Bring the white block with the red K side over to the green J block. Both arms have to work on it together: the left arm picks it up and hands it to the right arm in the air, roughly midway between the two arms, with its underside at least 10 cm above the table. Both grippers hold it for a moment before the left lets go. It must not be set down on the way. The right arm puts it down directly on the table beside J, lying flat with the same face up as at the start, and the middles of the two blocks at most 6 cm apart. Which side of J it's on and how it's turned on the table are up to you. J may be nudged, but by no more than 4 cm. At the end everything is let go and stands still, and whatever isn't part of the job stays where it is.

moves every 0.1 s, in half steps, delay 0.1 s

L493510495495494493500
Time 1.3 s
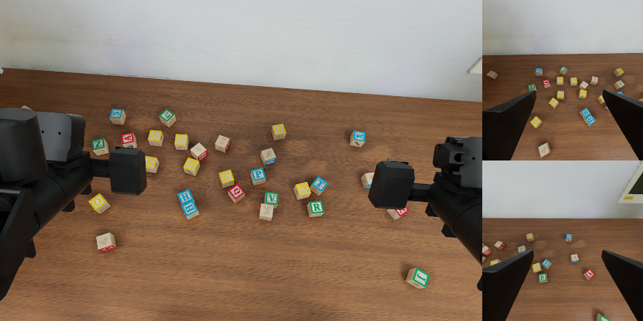C563 R571609301506562578600500492086 L448612309507564577600499492086

L489522491488488485500
L482540482479478476495
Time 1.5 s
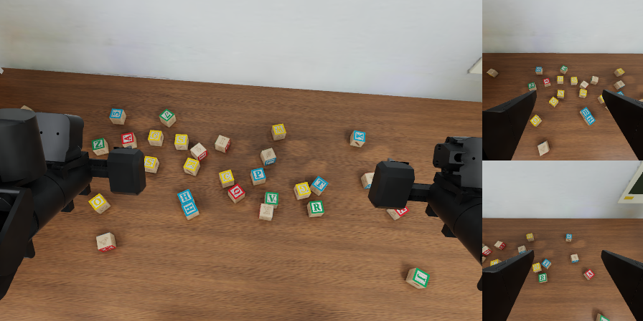C563 R571609301506562578600500492086 L446614308506566575600495496086

L475550475474470469495
L470560469467462462490
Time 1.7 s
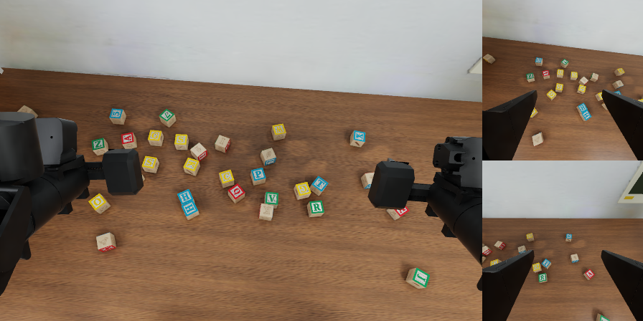C563 R571609301506562578600500492086 L444619305506572569599485507078

L466566468465456458494
L468568468466452456495
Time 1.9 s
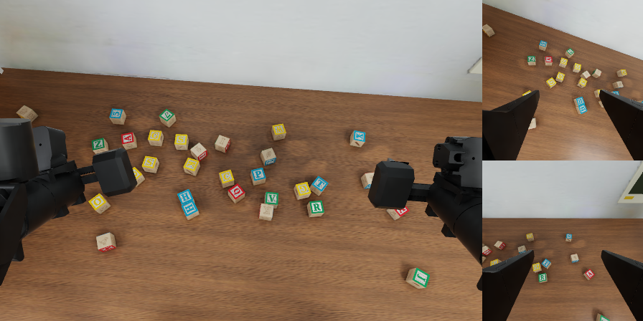C563 R571609301506562578600500492086 L441623302506577563595476520074

L468568470466450456496
L470568469465448458490
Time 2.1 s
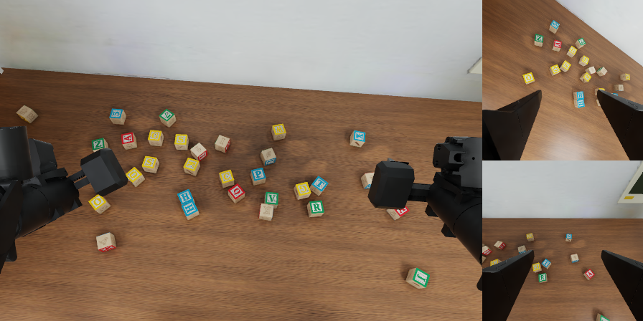C563 R571609301506562578600500492086 L437632298509585553582464545069

L468568470465448458491
L470572469465444458494
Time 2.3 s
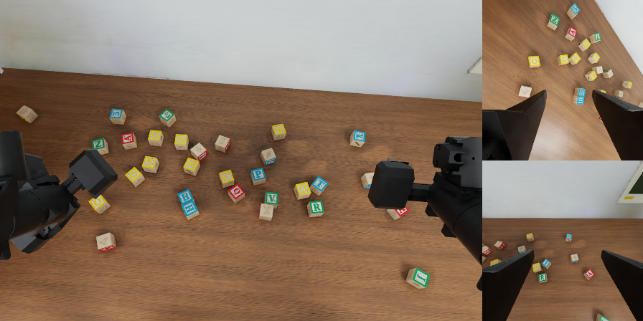C563 R571609301506562578600500492086 L434638295512589543567461563062

L472572469465444458492
L472572471465442460500
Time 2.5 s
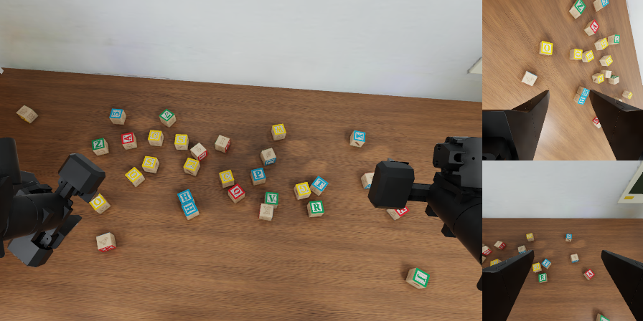C563 R571609301506562578600500492086 L431645292516592535546462580053

L473570473465440460500
L475572475465440460500
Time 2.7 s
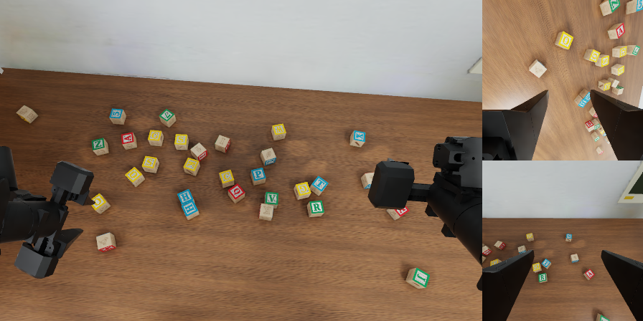C563 R571609301506562578600500492086 L428652289522594528523467592054

L477574477463438462500
L483566480468446466500
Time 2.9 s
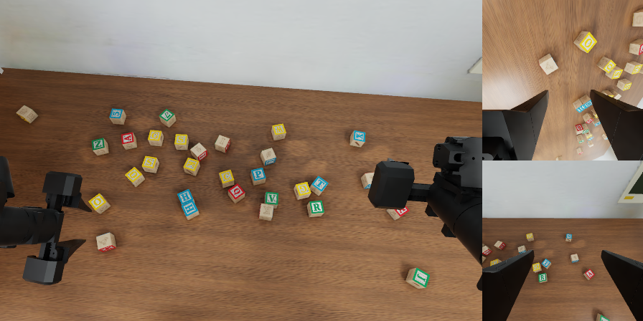C563 R571609301506562578600500492086 L427658287528593522505475597054

L488558487472452471500
L493544493479464478500
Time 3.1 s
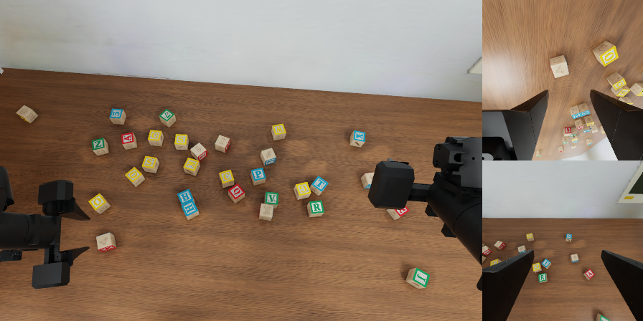C563 R571609301506562578600500492086 L425665285535592517481489598054

L495536495482472482500
L498524498488480487500
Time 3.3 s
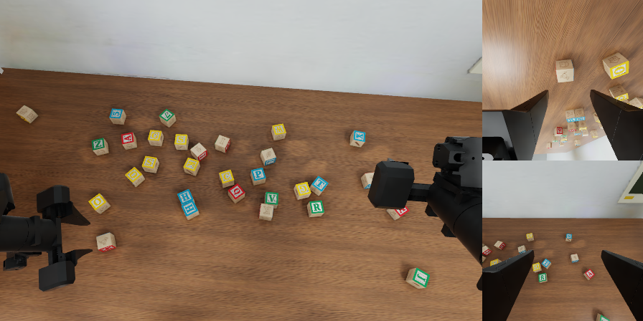C563 R571609301506562578600500492086 L425668284538591515472496596054

L500516500493488493500
L500508500496494497500
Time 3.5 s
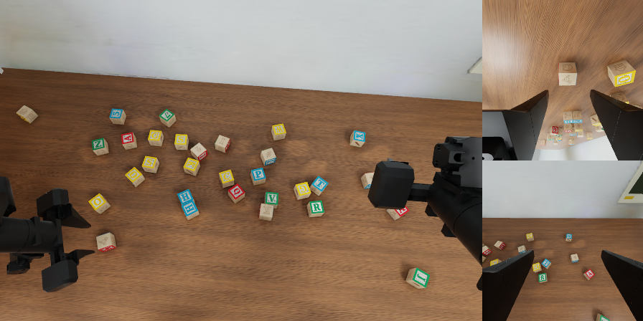C563 R571609301506562578600500492086 L424671284541590515465500594054

hold
hold
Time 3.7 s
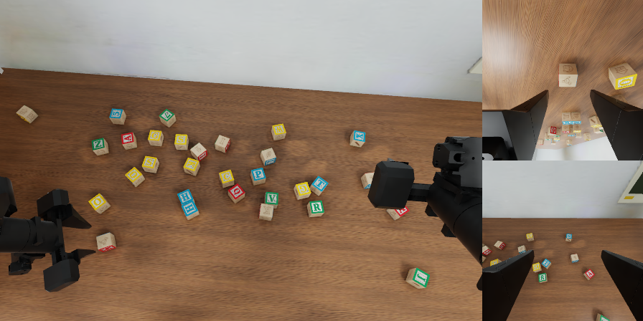C563 R571609301506562578600500492086 L424671284541590514465501594054

hold
hold
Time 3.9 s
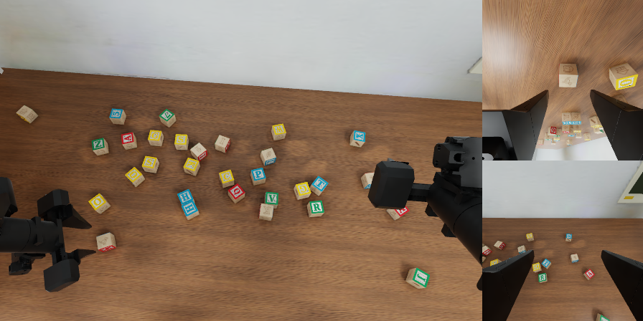C563 R571609301506562578600500492086 L424671284541590514465502594054

L500508502
L502518504
L502534504500502500500
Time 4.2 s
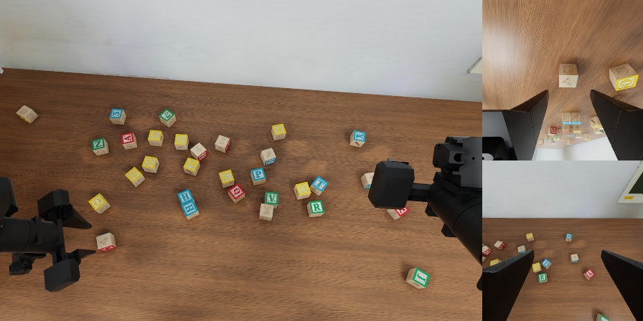C563 R571609301506562578600500492086 L424673284541590514465502594054

L502544502
L500546500
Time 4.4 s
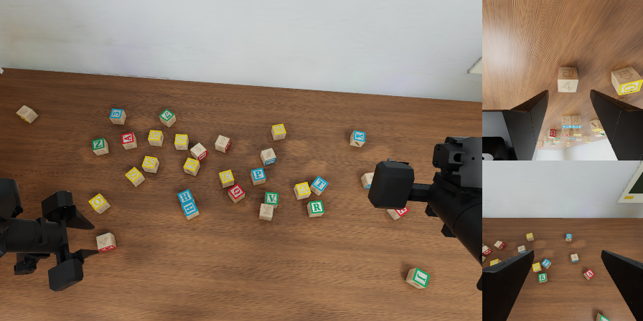C563 R571609301506562578600500492086 L425677285541590514465502594054

L500544500502502500500
L500534500
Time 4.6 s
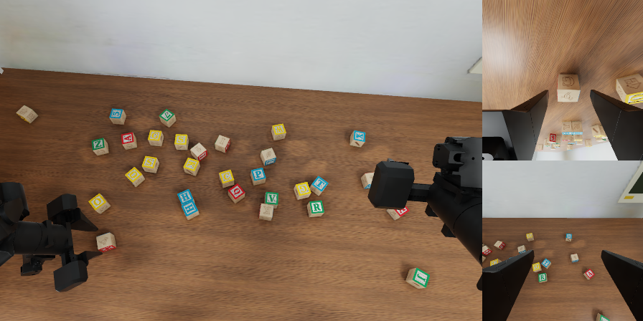C563 R571609301506562578600500492086 L425681284541590514465502594054

L500526498
L500516498
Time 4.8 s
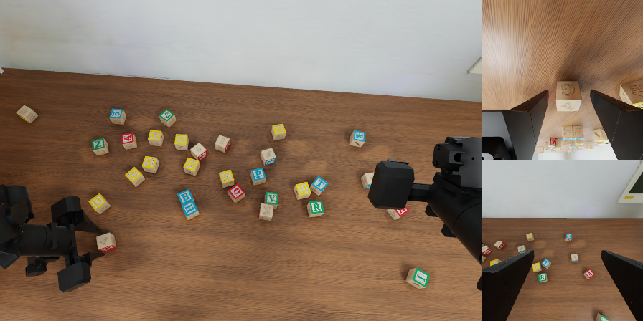C563 R571609301506562578600500492086 L425684285541590514466500594054

L500510500
L500502500500500500495
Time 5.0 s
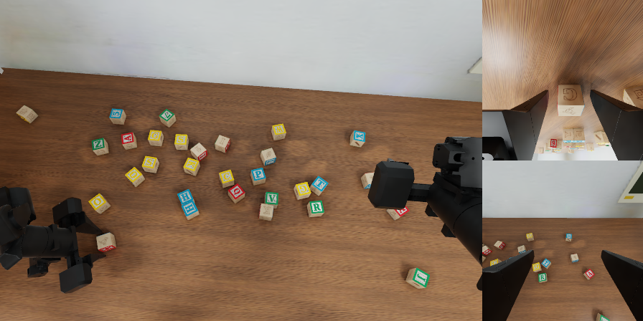C563 R571609301506562578600500492086 L425685284541590514466501594054

L500502498500500500495
L500500498500500500490
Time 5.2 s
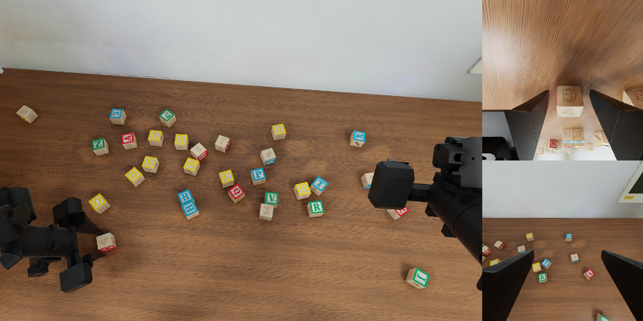C563 R571609301506562578600500492086 L425685284542590514466501594046

L502502500500500500490
L500500500500500500495
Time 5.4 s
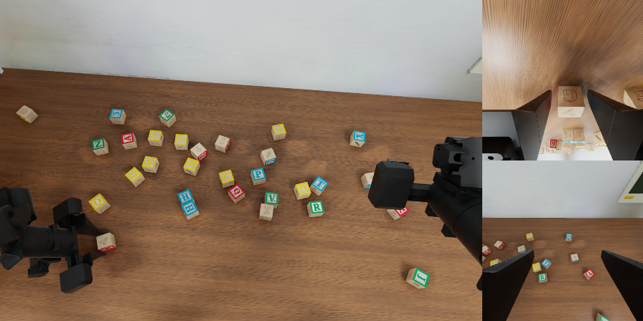C563 R571609301506562578600500492086 L425685284542590514466501594034

L500500498500500500490
L500500500500500500490
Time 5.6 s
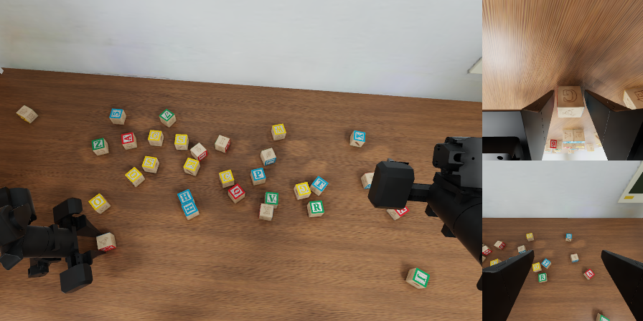C563 R571609301506562578600500492086 L425685284541590514466501594032

L500500502500500500490
L500502498500500500490
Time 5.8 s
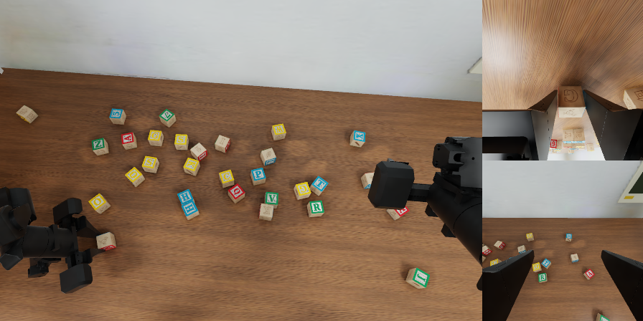C563 R571609301506562578600500492086 L425685284542590514466501594030

L498500502500500502495
L500500500500500500490
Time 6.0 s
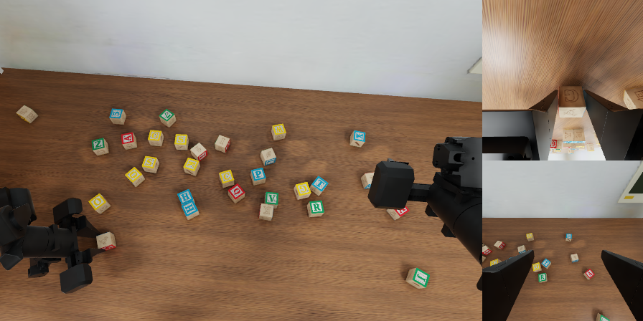C563 R571609301506562578600500492086 L425685284542590514466501594029

L500498500500500500495
L500500500500500500495
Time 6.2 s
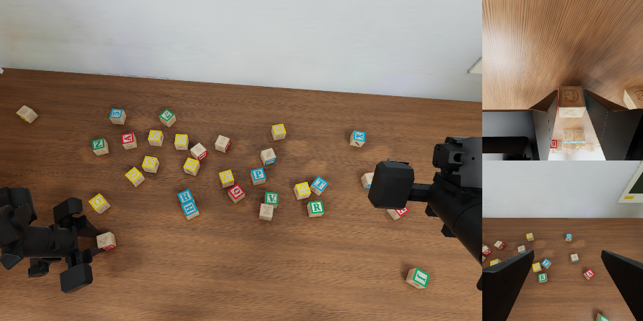C563 R571609301506562578600500492086 L425685284541590514466501594029

L500500500500500500495
L500500500500500500505
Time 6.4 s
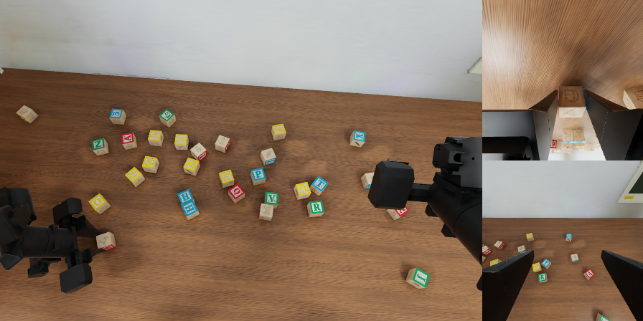C563 R571609301506562578600500492086 L425685284541590514466501594029

R490510497495502511500 L500478500
R481520496493506523500 L502458498
R465534492487514540495 L510428503500502500500
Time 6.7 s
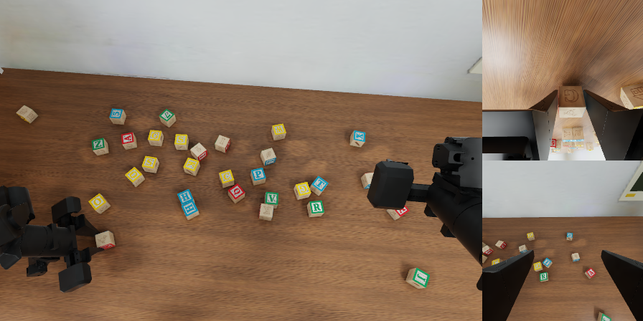C563 R570610301505564577599504491086 L425683285541590515466500594029

R454546489480518551495 L523412503500504500500
R444554487471524560490 L560410511500508502500
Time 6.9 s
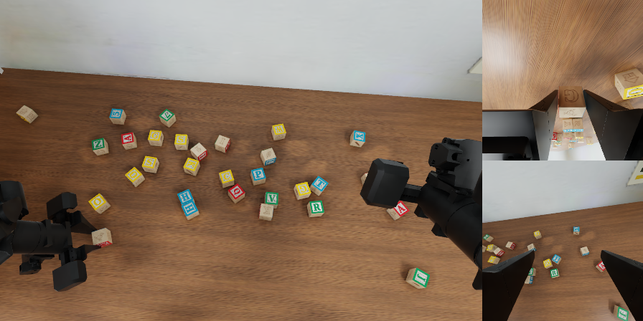C563 R566614300499568574597518485081 L426675285541590514467500594029

R440558487467526562494 L590420513500510502500
R434558488463530561495 L613436517500512502500
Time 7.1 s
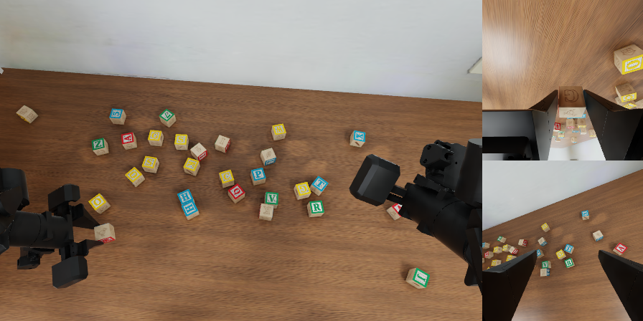C563 R560619299490574567590536474074 L433666286541590512470501595029

R434556488461534557496 L617448516500514502500
R432556486454538552490 L623460515500516500500
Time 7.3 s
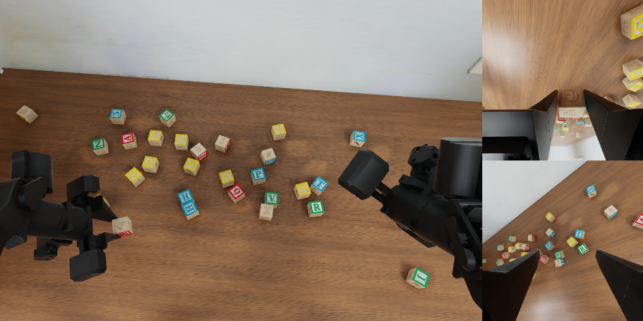C563 R552627297479580556573550454069 L447659288541591509476501597029

R432552488452540550490 L623464517500516500500
R430548488449542546494 L625470515500516500500
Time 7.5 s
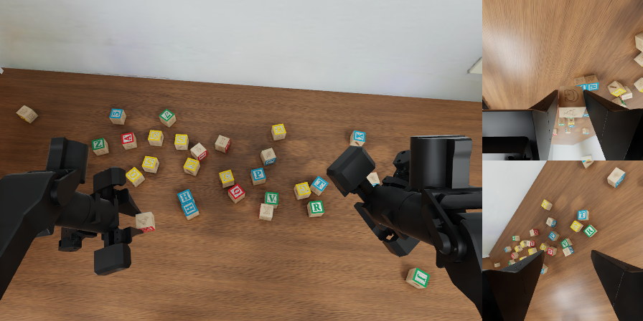C563 R545632296472585545557552437061 L460656289541591507482501598029

R428546491447544541492 L625476517500518500500
R424540491444544535500 L627480517502520500500
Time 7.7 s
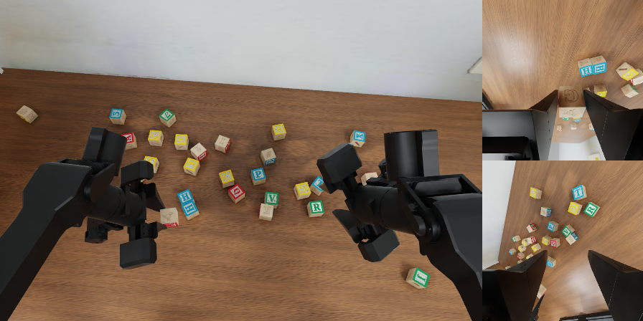C563 R538637295466588534538546420053 L472653291541591504488501599029

R422538491441546531500 L629482515502522498500
R429526495449542524500 L614486512502518496500
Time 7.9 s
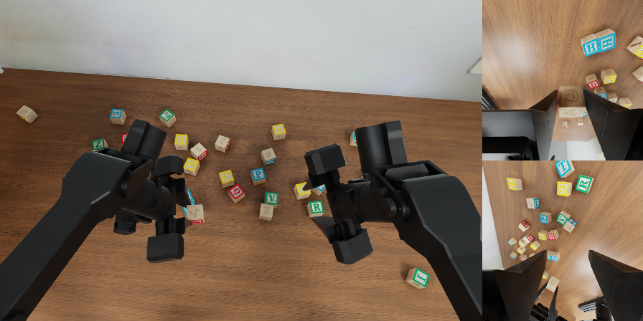C563 R530641294461589522520532407053 L485652292541591502496500600029

R437520498454538518500 L598488510500516496500
R451510498463528511500 L574494509500512498500
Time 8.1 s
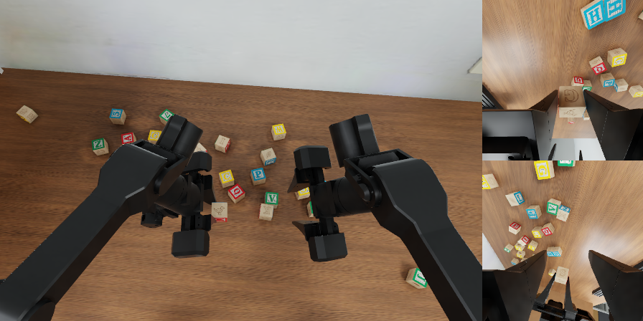C563 R524643294457590513506517402053 L495651293543590499501500600029

R462504501471522508500 L559496507500510498500
R476500501480514504500 L538498501500506498500
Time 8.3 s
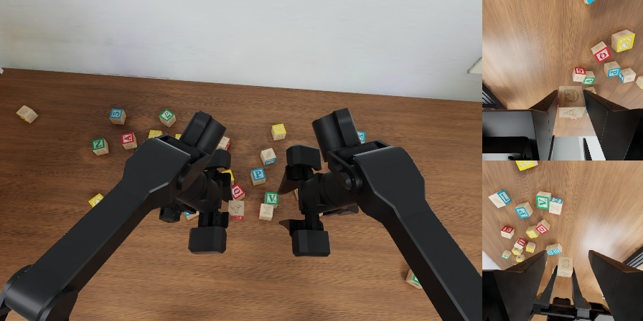C563 R520644293456590507497506400053 L501651294543590498505500600029

R484500500488510501500 L524498501500504498500
R492500501494506501500 L512498501
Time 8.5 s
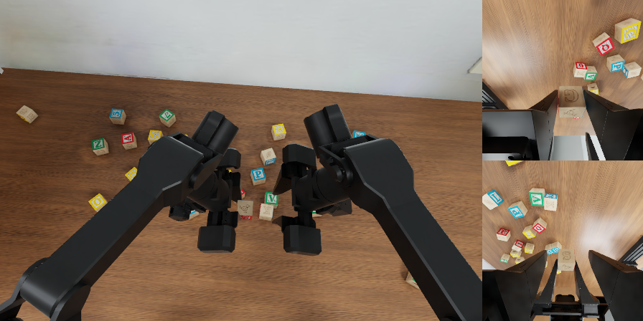C563 R518644293455589504493501400053 L504651294543590497507500600029

hold
hold
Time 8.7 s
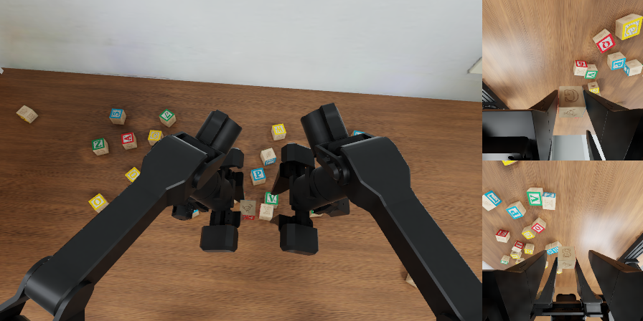C563 R518644294455589504492500400053 L505651294543590497507500600029

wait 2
R496506500
R490510501
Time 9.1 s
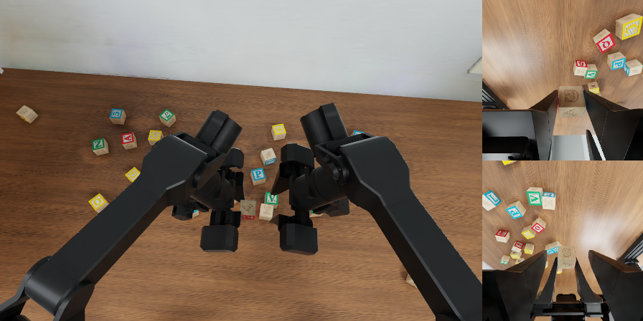C563 R518644294455589504492500400053 L505651294544590497507500600029

R480518500
R472522501
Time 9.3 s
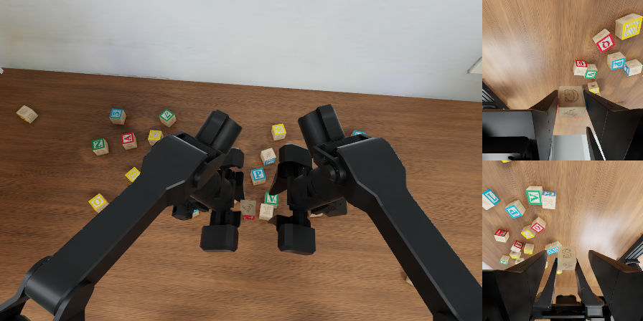C563 R516646294455589504492500400053 L505651294544590497507500600029

R470522502
R470520502
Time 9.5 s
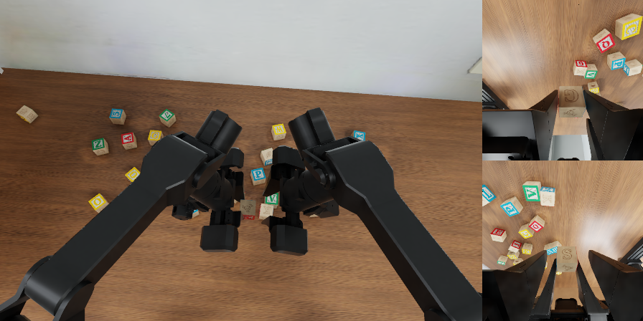C563 R513648294455589504492500400053 L505651294544590497507500600029

R476514501500500502500
R482510500
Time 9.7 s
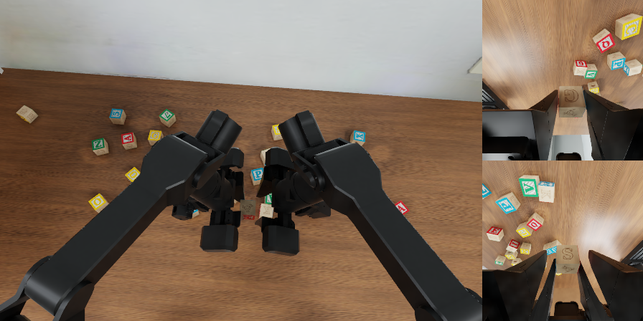C563 R510649294455589504492500400053 L505651294544590497507500600029

R490508501
R494502501
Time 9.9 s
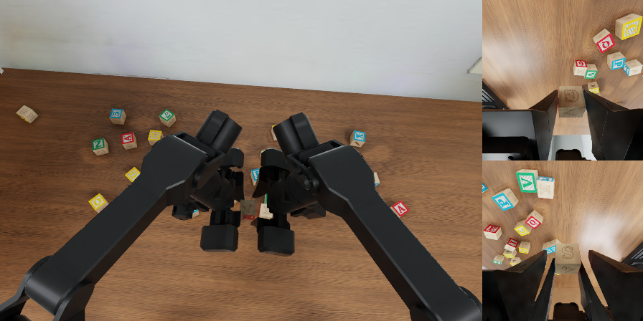C563 R509650294454589504492500400053 L505651294544590497507500600029

R498502500500500500495
R498500500500500500495
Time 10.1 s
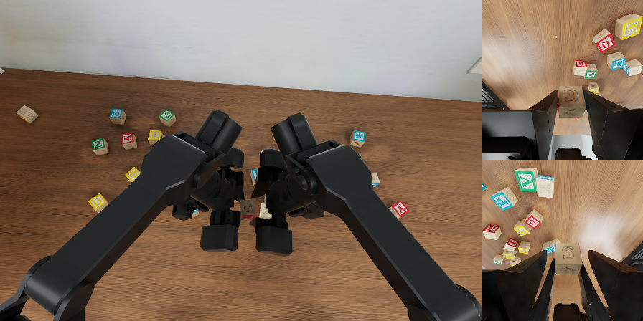C563 R508650294454589504492500400051 L505651294544590497507500600029

R500500500500500498490
R500500500500500500490
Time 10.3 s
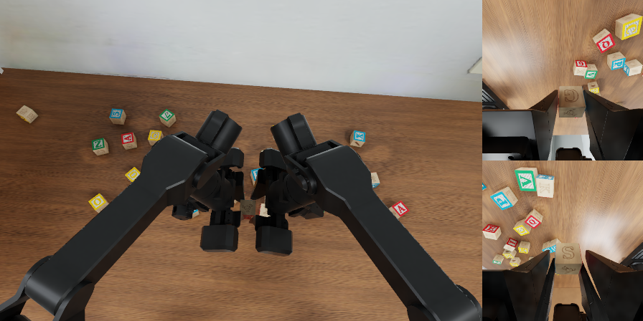C563 R508651294455589504492500400044 L505651294544590497507500600029

R500500500500500500490
R500502498500500500490
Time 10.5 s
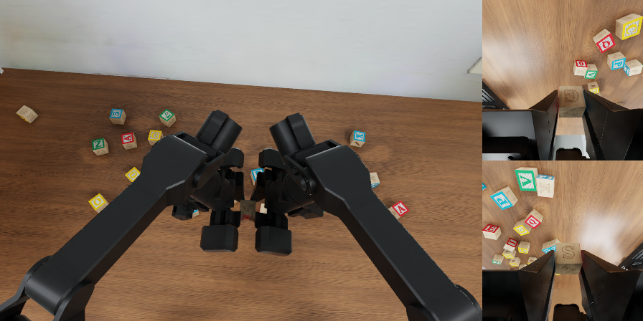C563 R508651294455589504493500400035 L505651294544590497507500600029

R500500500500500500490
R500500500500500500490
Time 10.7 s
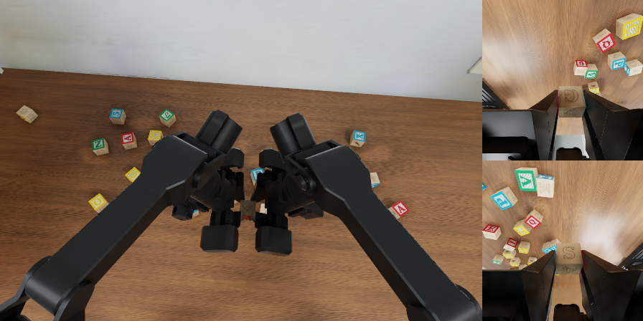C563 R508651294455589504492500400030 L505651294544590496507500600029

R500500500500500500490
R500500500500500500495
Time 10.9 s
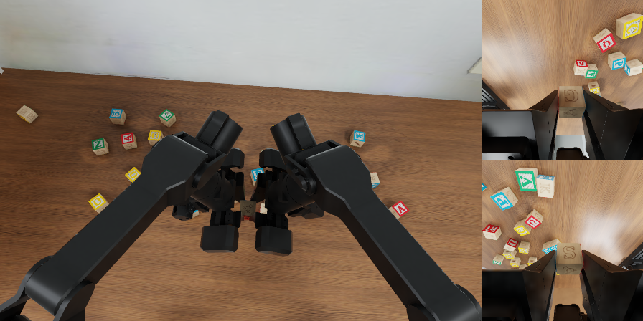C563 R508651294455589504492500400030 L505651294544590496507500600029

R500500500500500500490
R500498500500500500495
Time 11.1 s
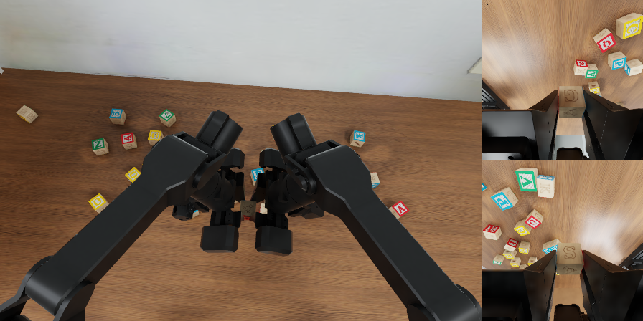C563 R508651294455589504492500400029 L505651294544590496507500600029

R500500500500500500495
R500500500500500500495
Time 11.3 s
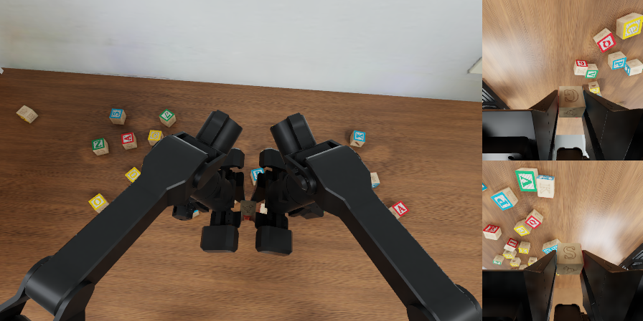C563 R508651294455589504492500400029 L505651294544590496507501600029

R502502500500500500505
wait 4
L500500500500500500526
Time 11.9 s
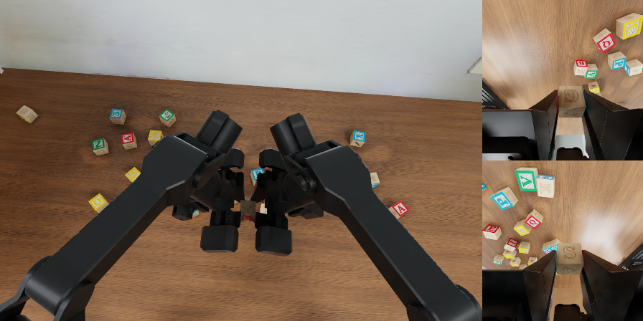C563 R508651294455589504492501400030 L505651294544590496507500600029

L500502500500500500526
L500500500500502500517
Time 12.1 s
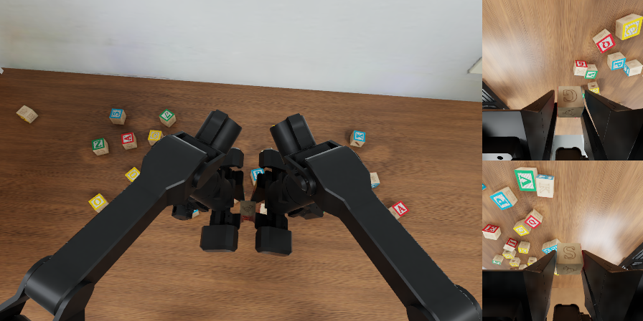C563 R508651294455589504492500400030 L504651294544590497506500600058

hold
R520498498500502500500 L490492501
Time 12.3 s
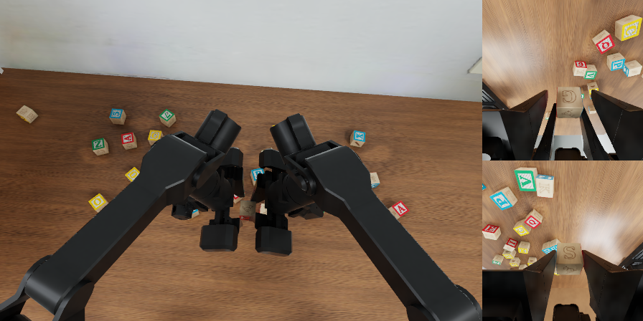C563 R508651294455589504492500400030 L504651294543590497507501600056

R541500493 L480486500
R574504483500506498500 L462476503
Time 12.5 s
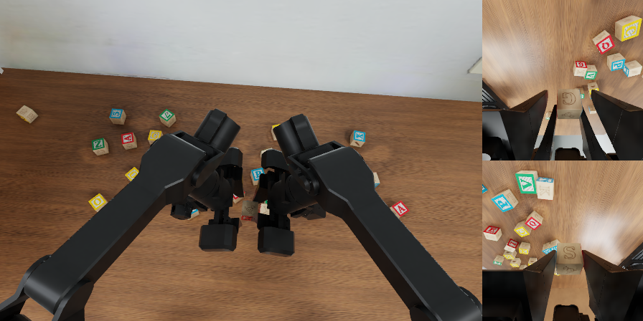C563 R511651294455589504492500400030 L503650294543590496507501600056

R594506475500508498500 L450470502
R613506468500510500500 L436464504
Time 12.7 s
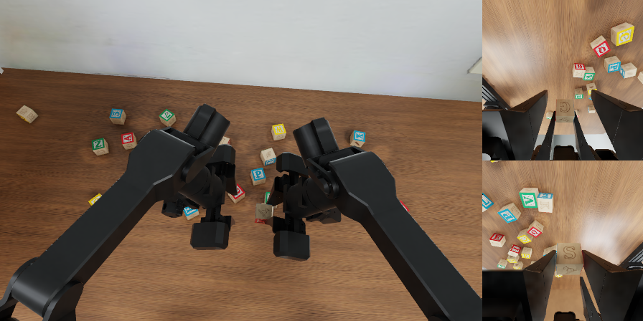C563 R521651291455589505489500401030 L498647295544590496507501600056

R620508461500510500500 L430464504
R624510459500510498500 L436468504
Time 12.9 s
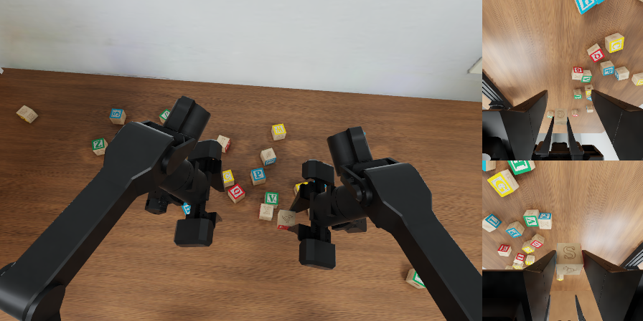C563 R534652287455589507485500401030 L491643295544590496507501600056

R624512457498510496500 L446472505
R624512457500508498500 L460478503
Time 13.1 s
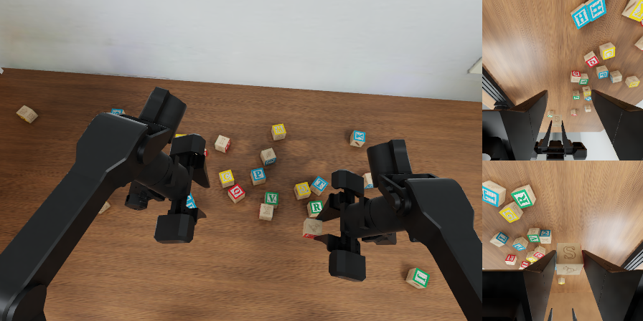C563 R546653283457590508482500402030 L485640296544590496507501600056

R624512457500508498500 L468484502
R624514457500508500500 L478490501
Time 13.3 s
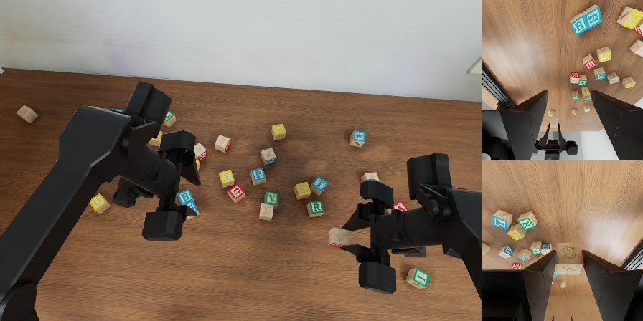C563 R559654279457590510479501402030 L482639296544590496507501600056

R623514455500510502500 L486492500
R623518453500510502500 L494496501
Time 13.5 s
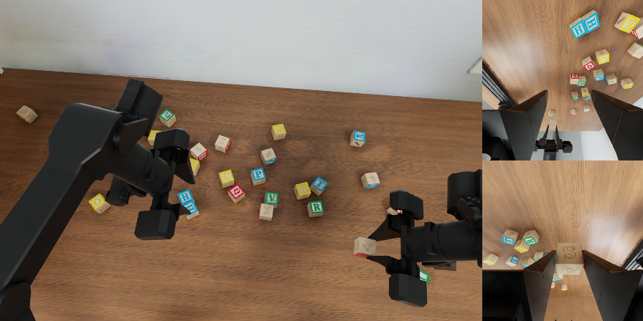C563 R571655275457589512476501403030 L480638296544590496507501600056

R623518455500510502500
R623520455498510500500
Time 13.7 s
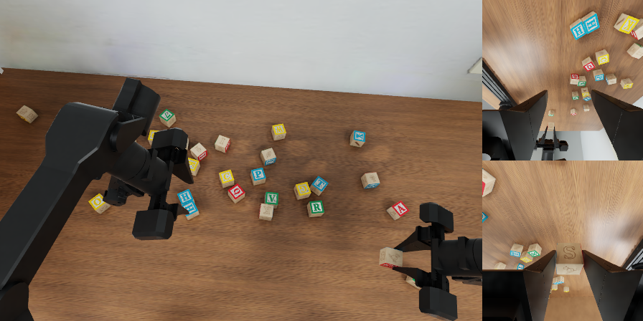C563 R584657270457589514472501404030 L480638296544590496507501600056

R623522455498510498500
R606524461500508498500
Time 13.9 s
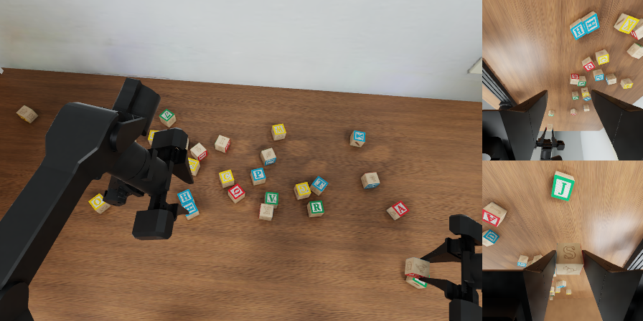C563 R596659265457589515468500405030 L480638296544590496507501600056

R591524467500506500500
R566524476
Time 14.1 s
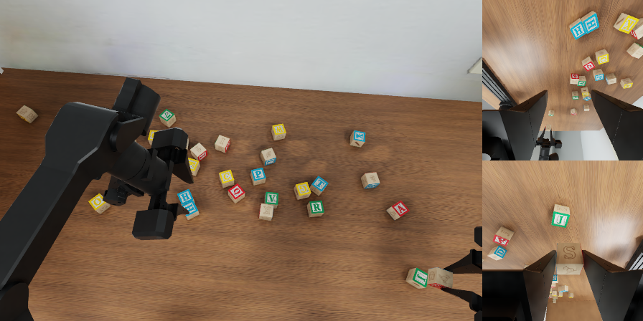C563 R606662262458589516466501406030 L480638296544590496507501600056

R552526482500504500500
R529522488
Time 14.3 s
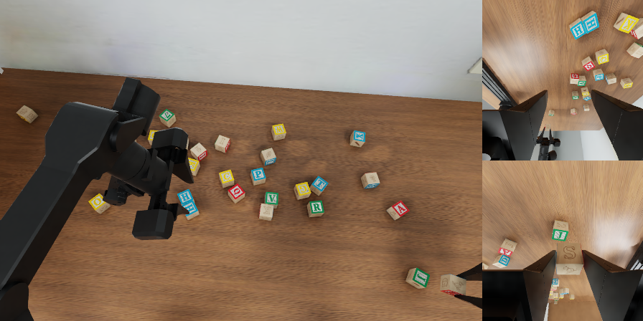C563 R611664260457589516465500406030 L480638296544589496507501600056

R515518494
R506510499
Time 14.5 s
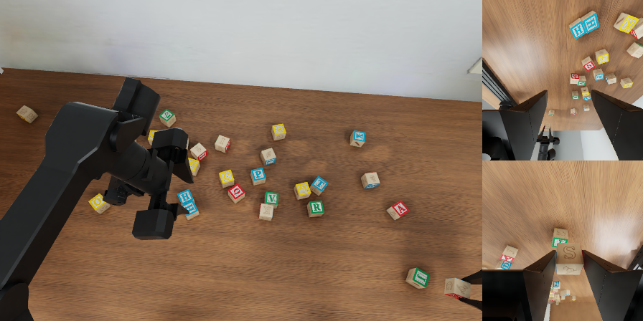C563 R613666259458589517464500407030 L480638296544589496507501600056

R502504500
hold
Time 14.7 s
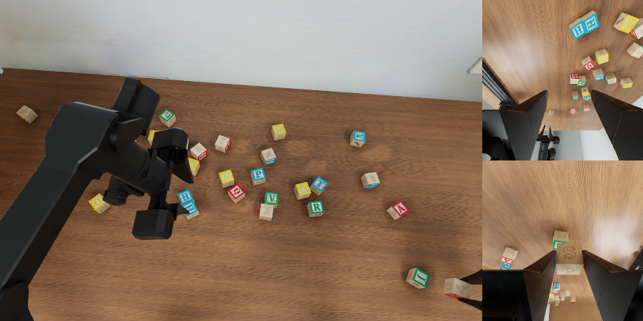C563 R613667259458589516465500407030 L480638296544589496507501600056

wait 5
R502506498
R502516496
R500528496
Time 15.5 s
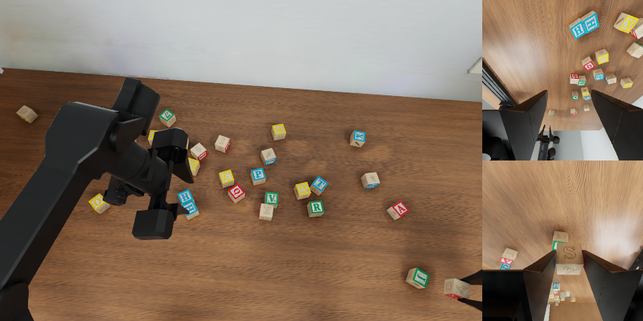C563 R613668259458589516464500407030 L480638296544589496507501600056

R500538496
R500546496
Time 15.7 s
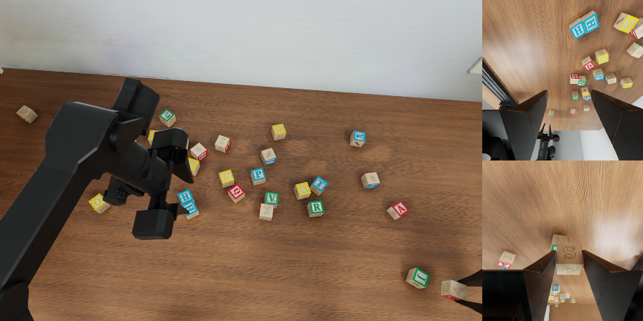C563 R613672258458589516464500407030 L480638296544589496507501600056

R500548498
R500544500
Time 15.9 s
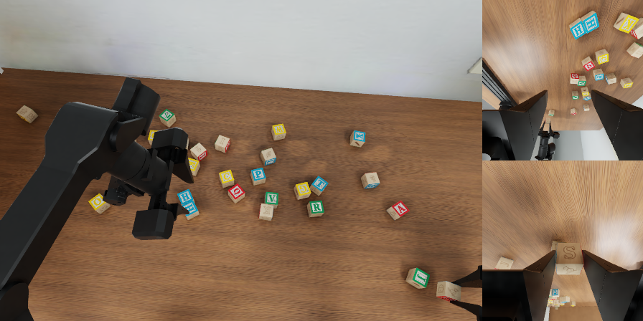C563 R613675258458589517464501407030 L480638296544589496507501600056

R500538500
R500530500
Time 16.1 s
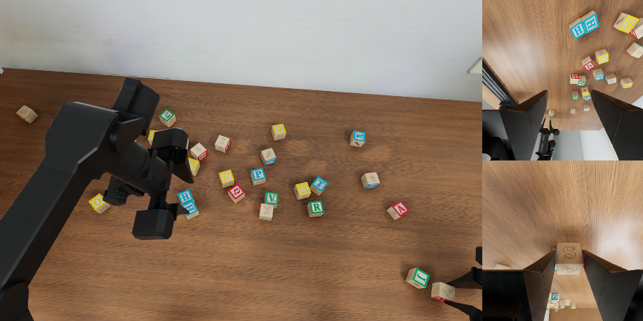C563 R613680258458589516464501407030 L480638296544589496507501600056

R498524498
R498516500
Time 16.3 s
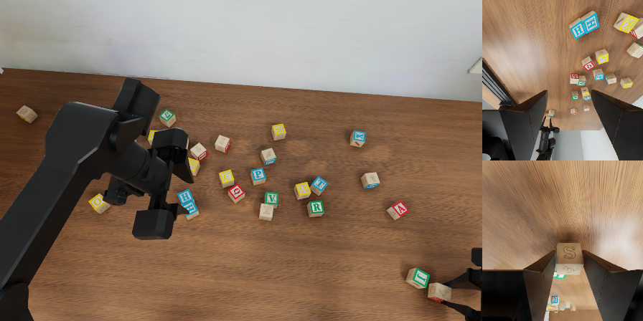C563 R613682258458589517464501407030 L480638296544589496507501600056

R500512500
R500508500
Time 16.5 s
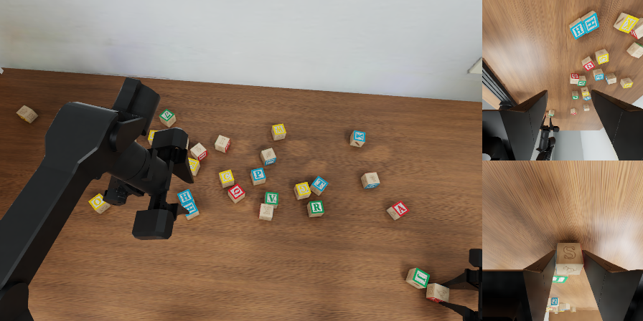C563 R613684258458589517464501407030 L480638296544589496507501600056

R500506500
hold
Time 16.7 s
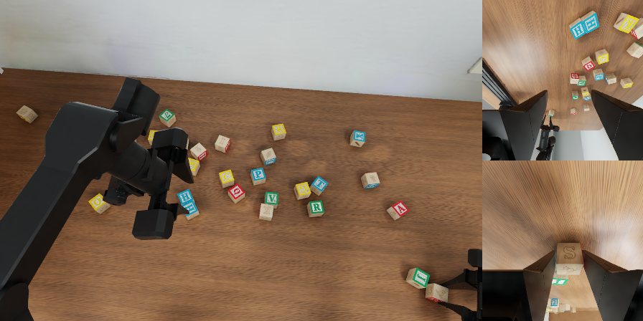C563 R613685258458589517464501407030 L480638296544589496507501600056

hold
hold
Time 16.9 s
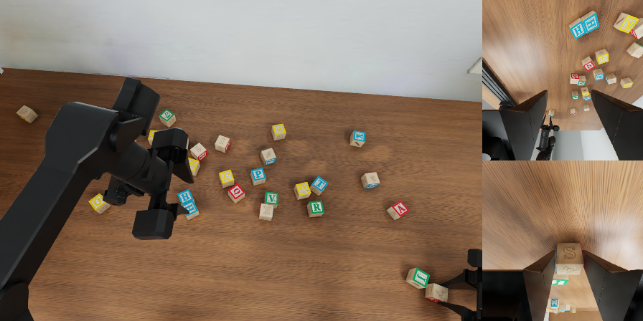C563 R613685258458589517464501407030 L480638296544589496507501600056

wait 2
R498500500500502500516
R500500500500502500516
R500500500500500500509
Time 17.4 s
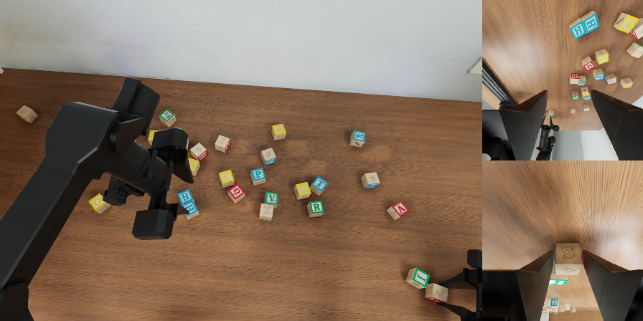C563 R613685258458589517464500407048 L480638296544589496507501600056

hold
R500488500
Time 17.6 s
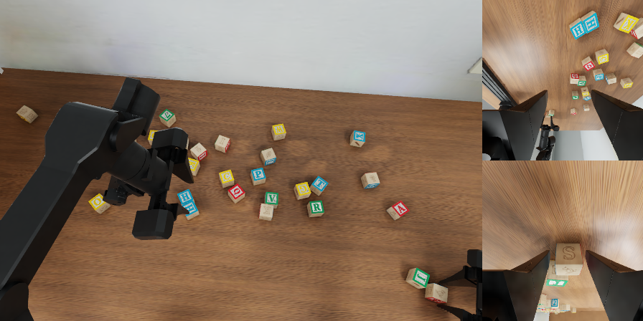C563 R613685258458589517464501407045 L480638296544589496507501600056

R500476500
R504458500
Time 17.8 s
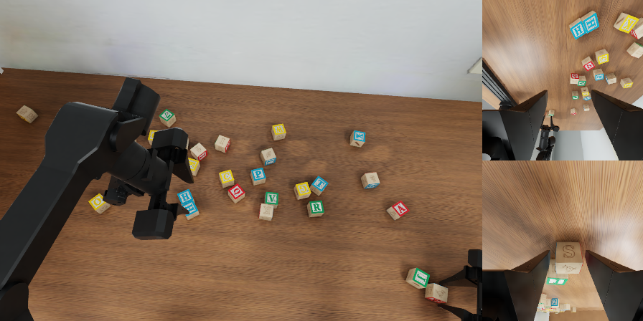C563 R613683258458589517464500407044 L480638296544589496507501600056

R508446499
R510444497
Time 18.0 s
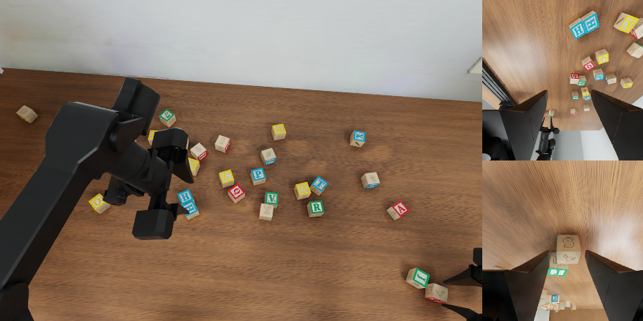C563 R614678258458589517464500407044 L480638296544589496507501600056

R512448497
R512458497
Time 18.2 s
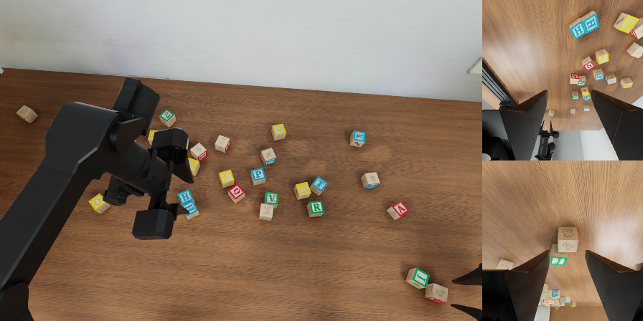C563 R615673258458589517464500407044 L480638296544589496507501600056

R511466495
R509480495
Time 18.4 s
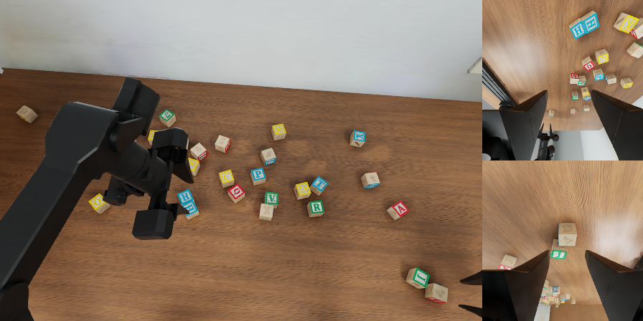C563 R616669257458589517464500407044 L480638296544589496507501600056

R506486497
R502492500
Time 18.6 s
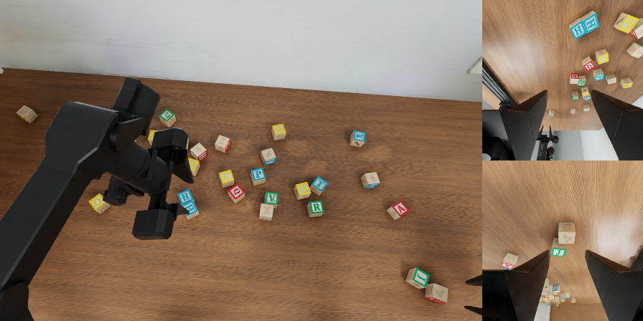C563 R616668257458589517464501407044 L480638296544589496507501600056

hold
hold
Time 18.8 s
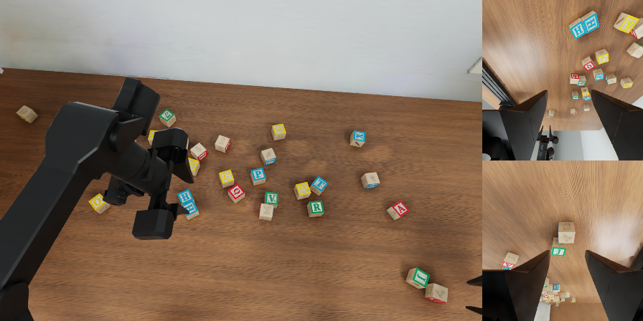C563 R617667257458589517464500407044 L480638296544589496507501600056

hold
hold
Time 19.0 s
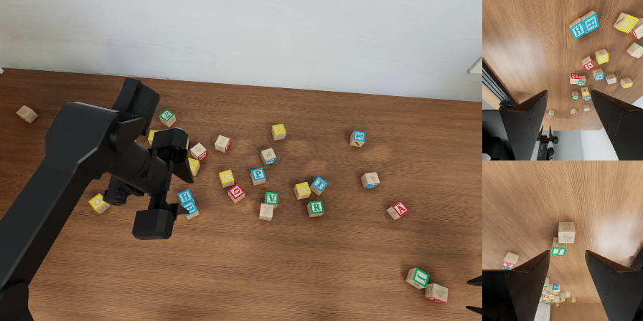C563 R617667257458589517464500407044 L480638296544589496507501600056

hold
hold
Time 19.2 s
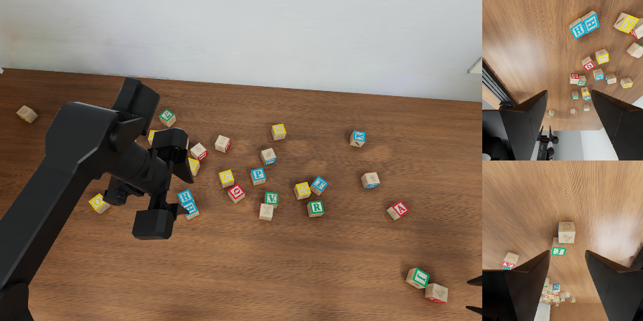C563 R617667257458589517464501407044 L480638296544589496507501600056

hold
hold
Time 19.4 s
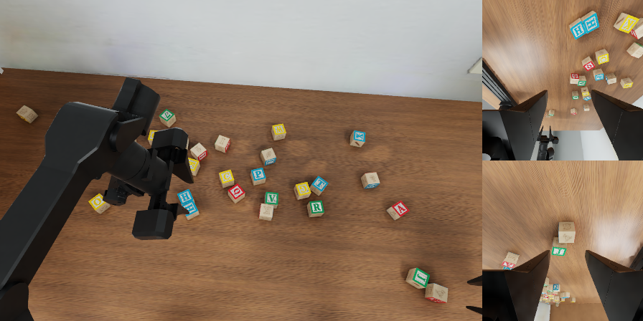C563 R617667257458589517464501407044 L480638296544589496507501600056

hold
hold
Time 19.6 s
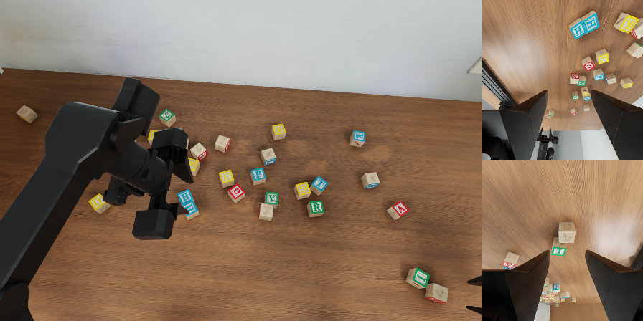C563 R617667257458589517464501407044 L480638296544589496507501600056

hold
hold
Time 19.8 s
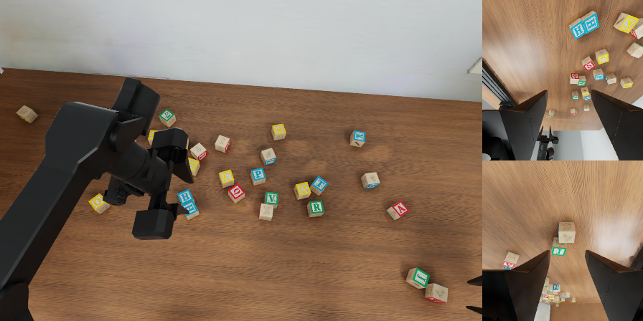C563 R617667257458589517464501407044 L480638296544589496507501600056

hold
hold
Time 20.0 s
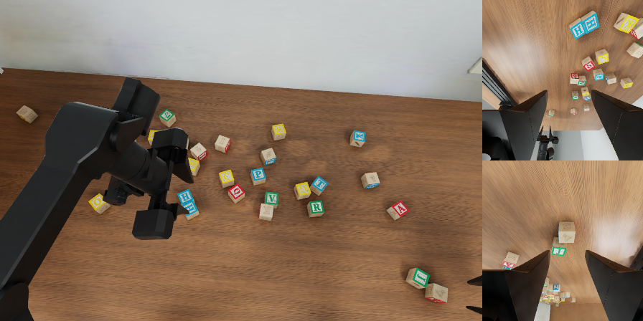C563 R617667257458589517464501407044 L480638296544589496507501600056

done
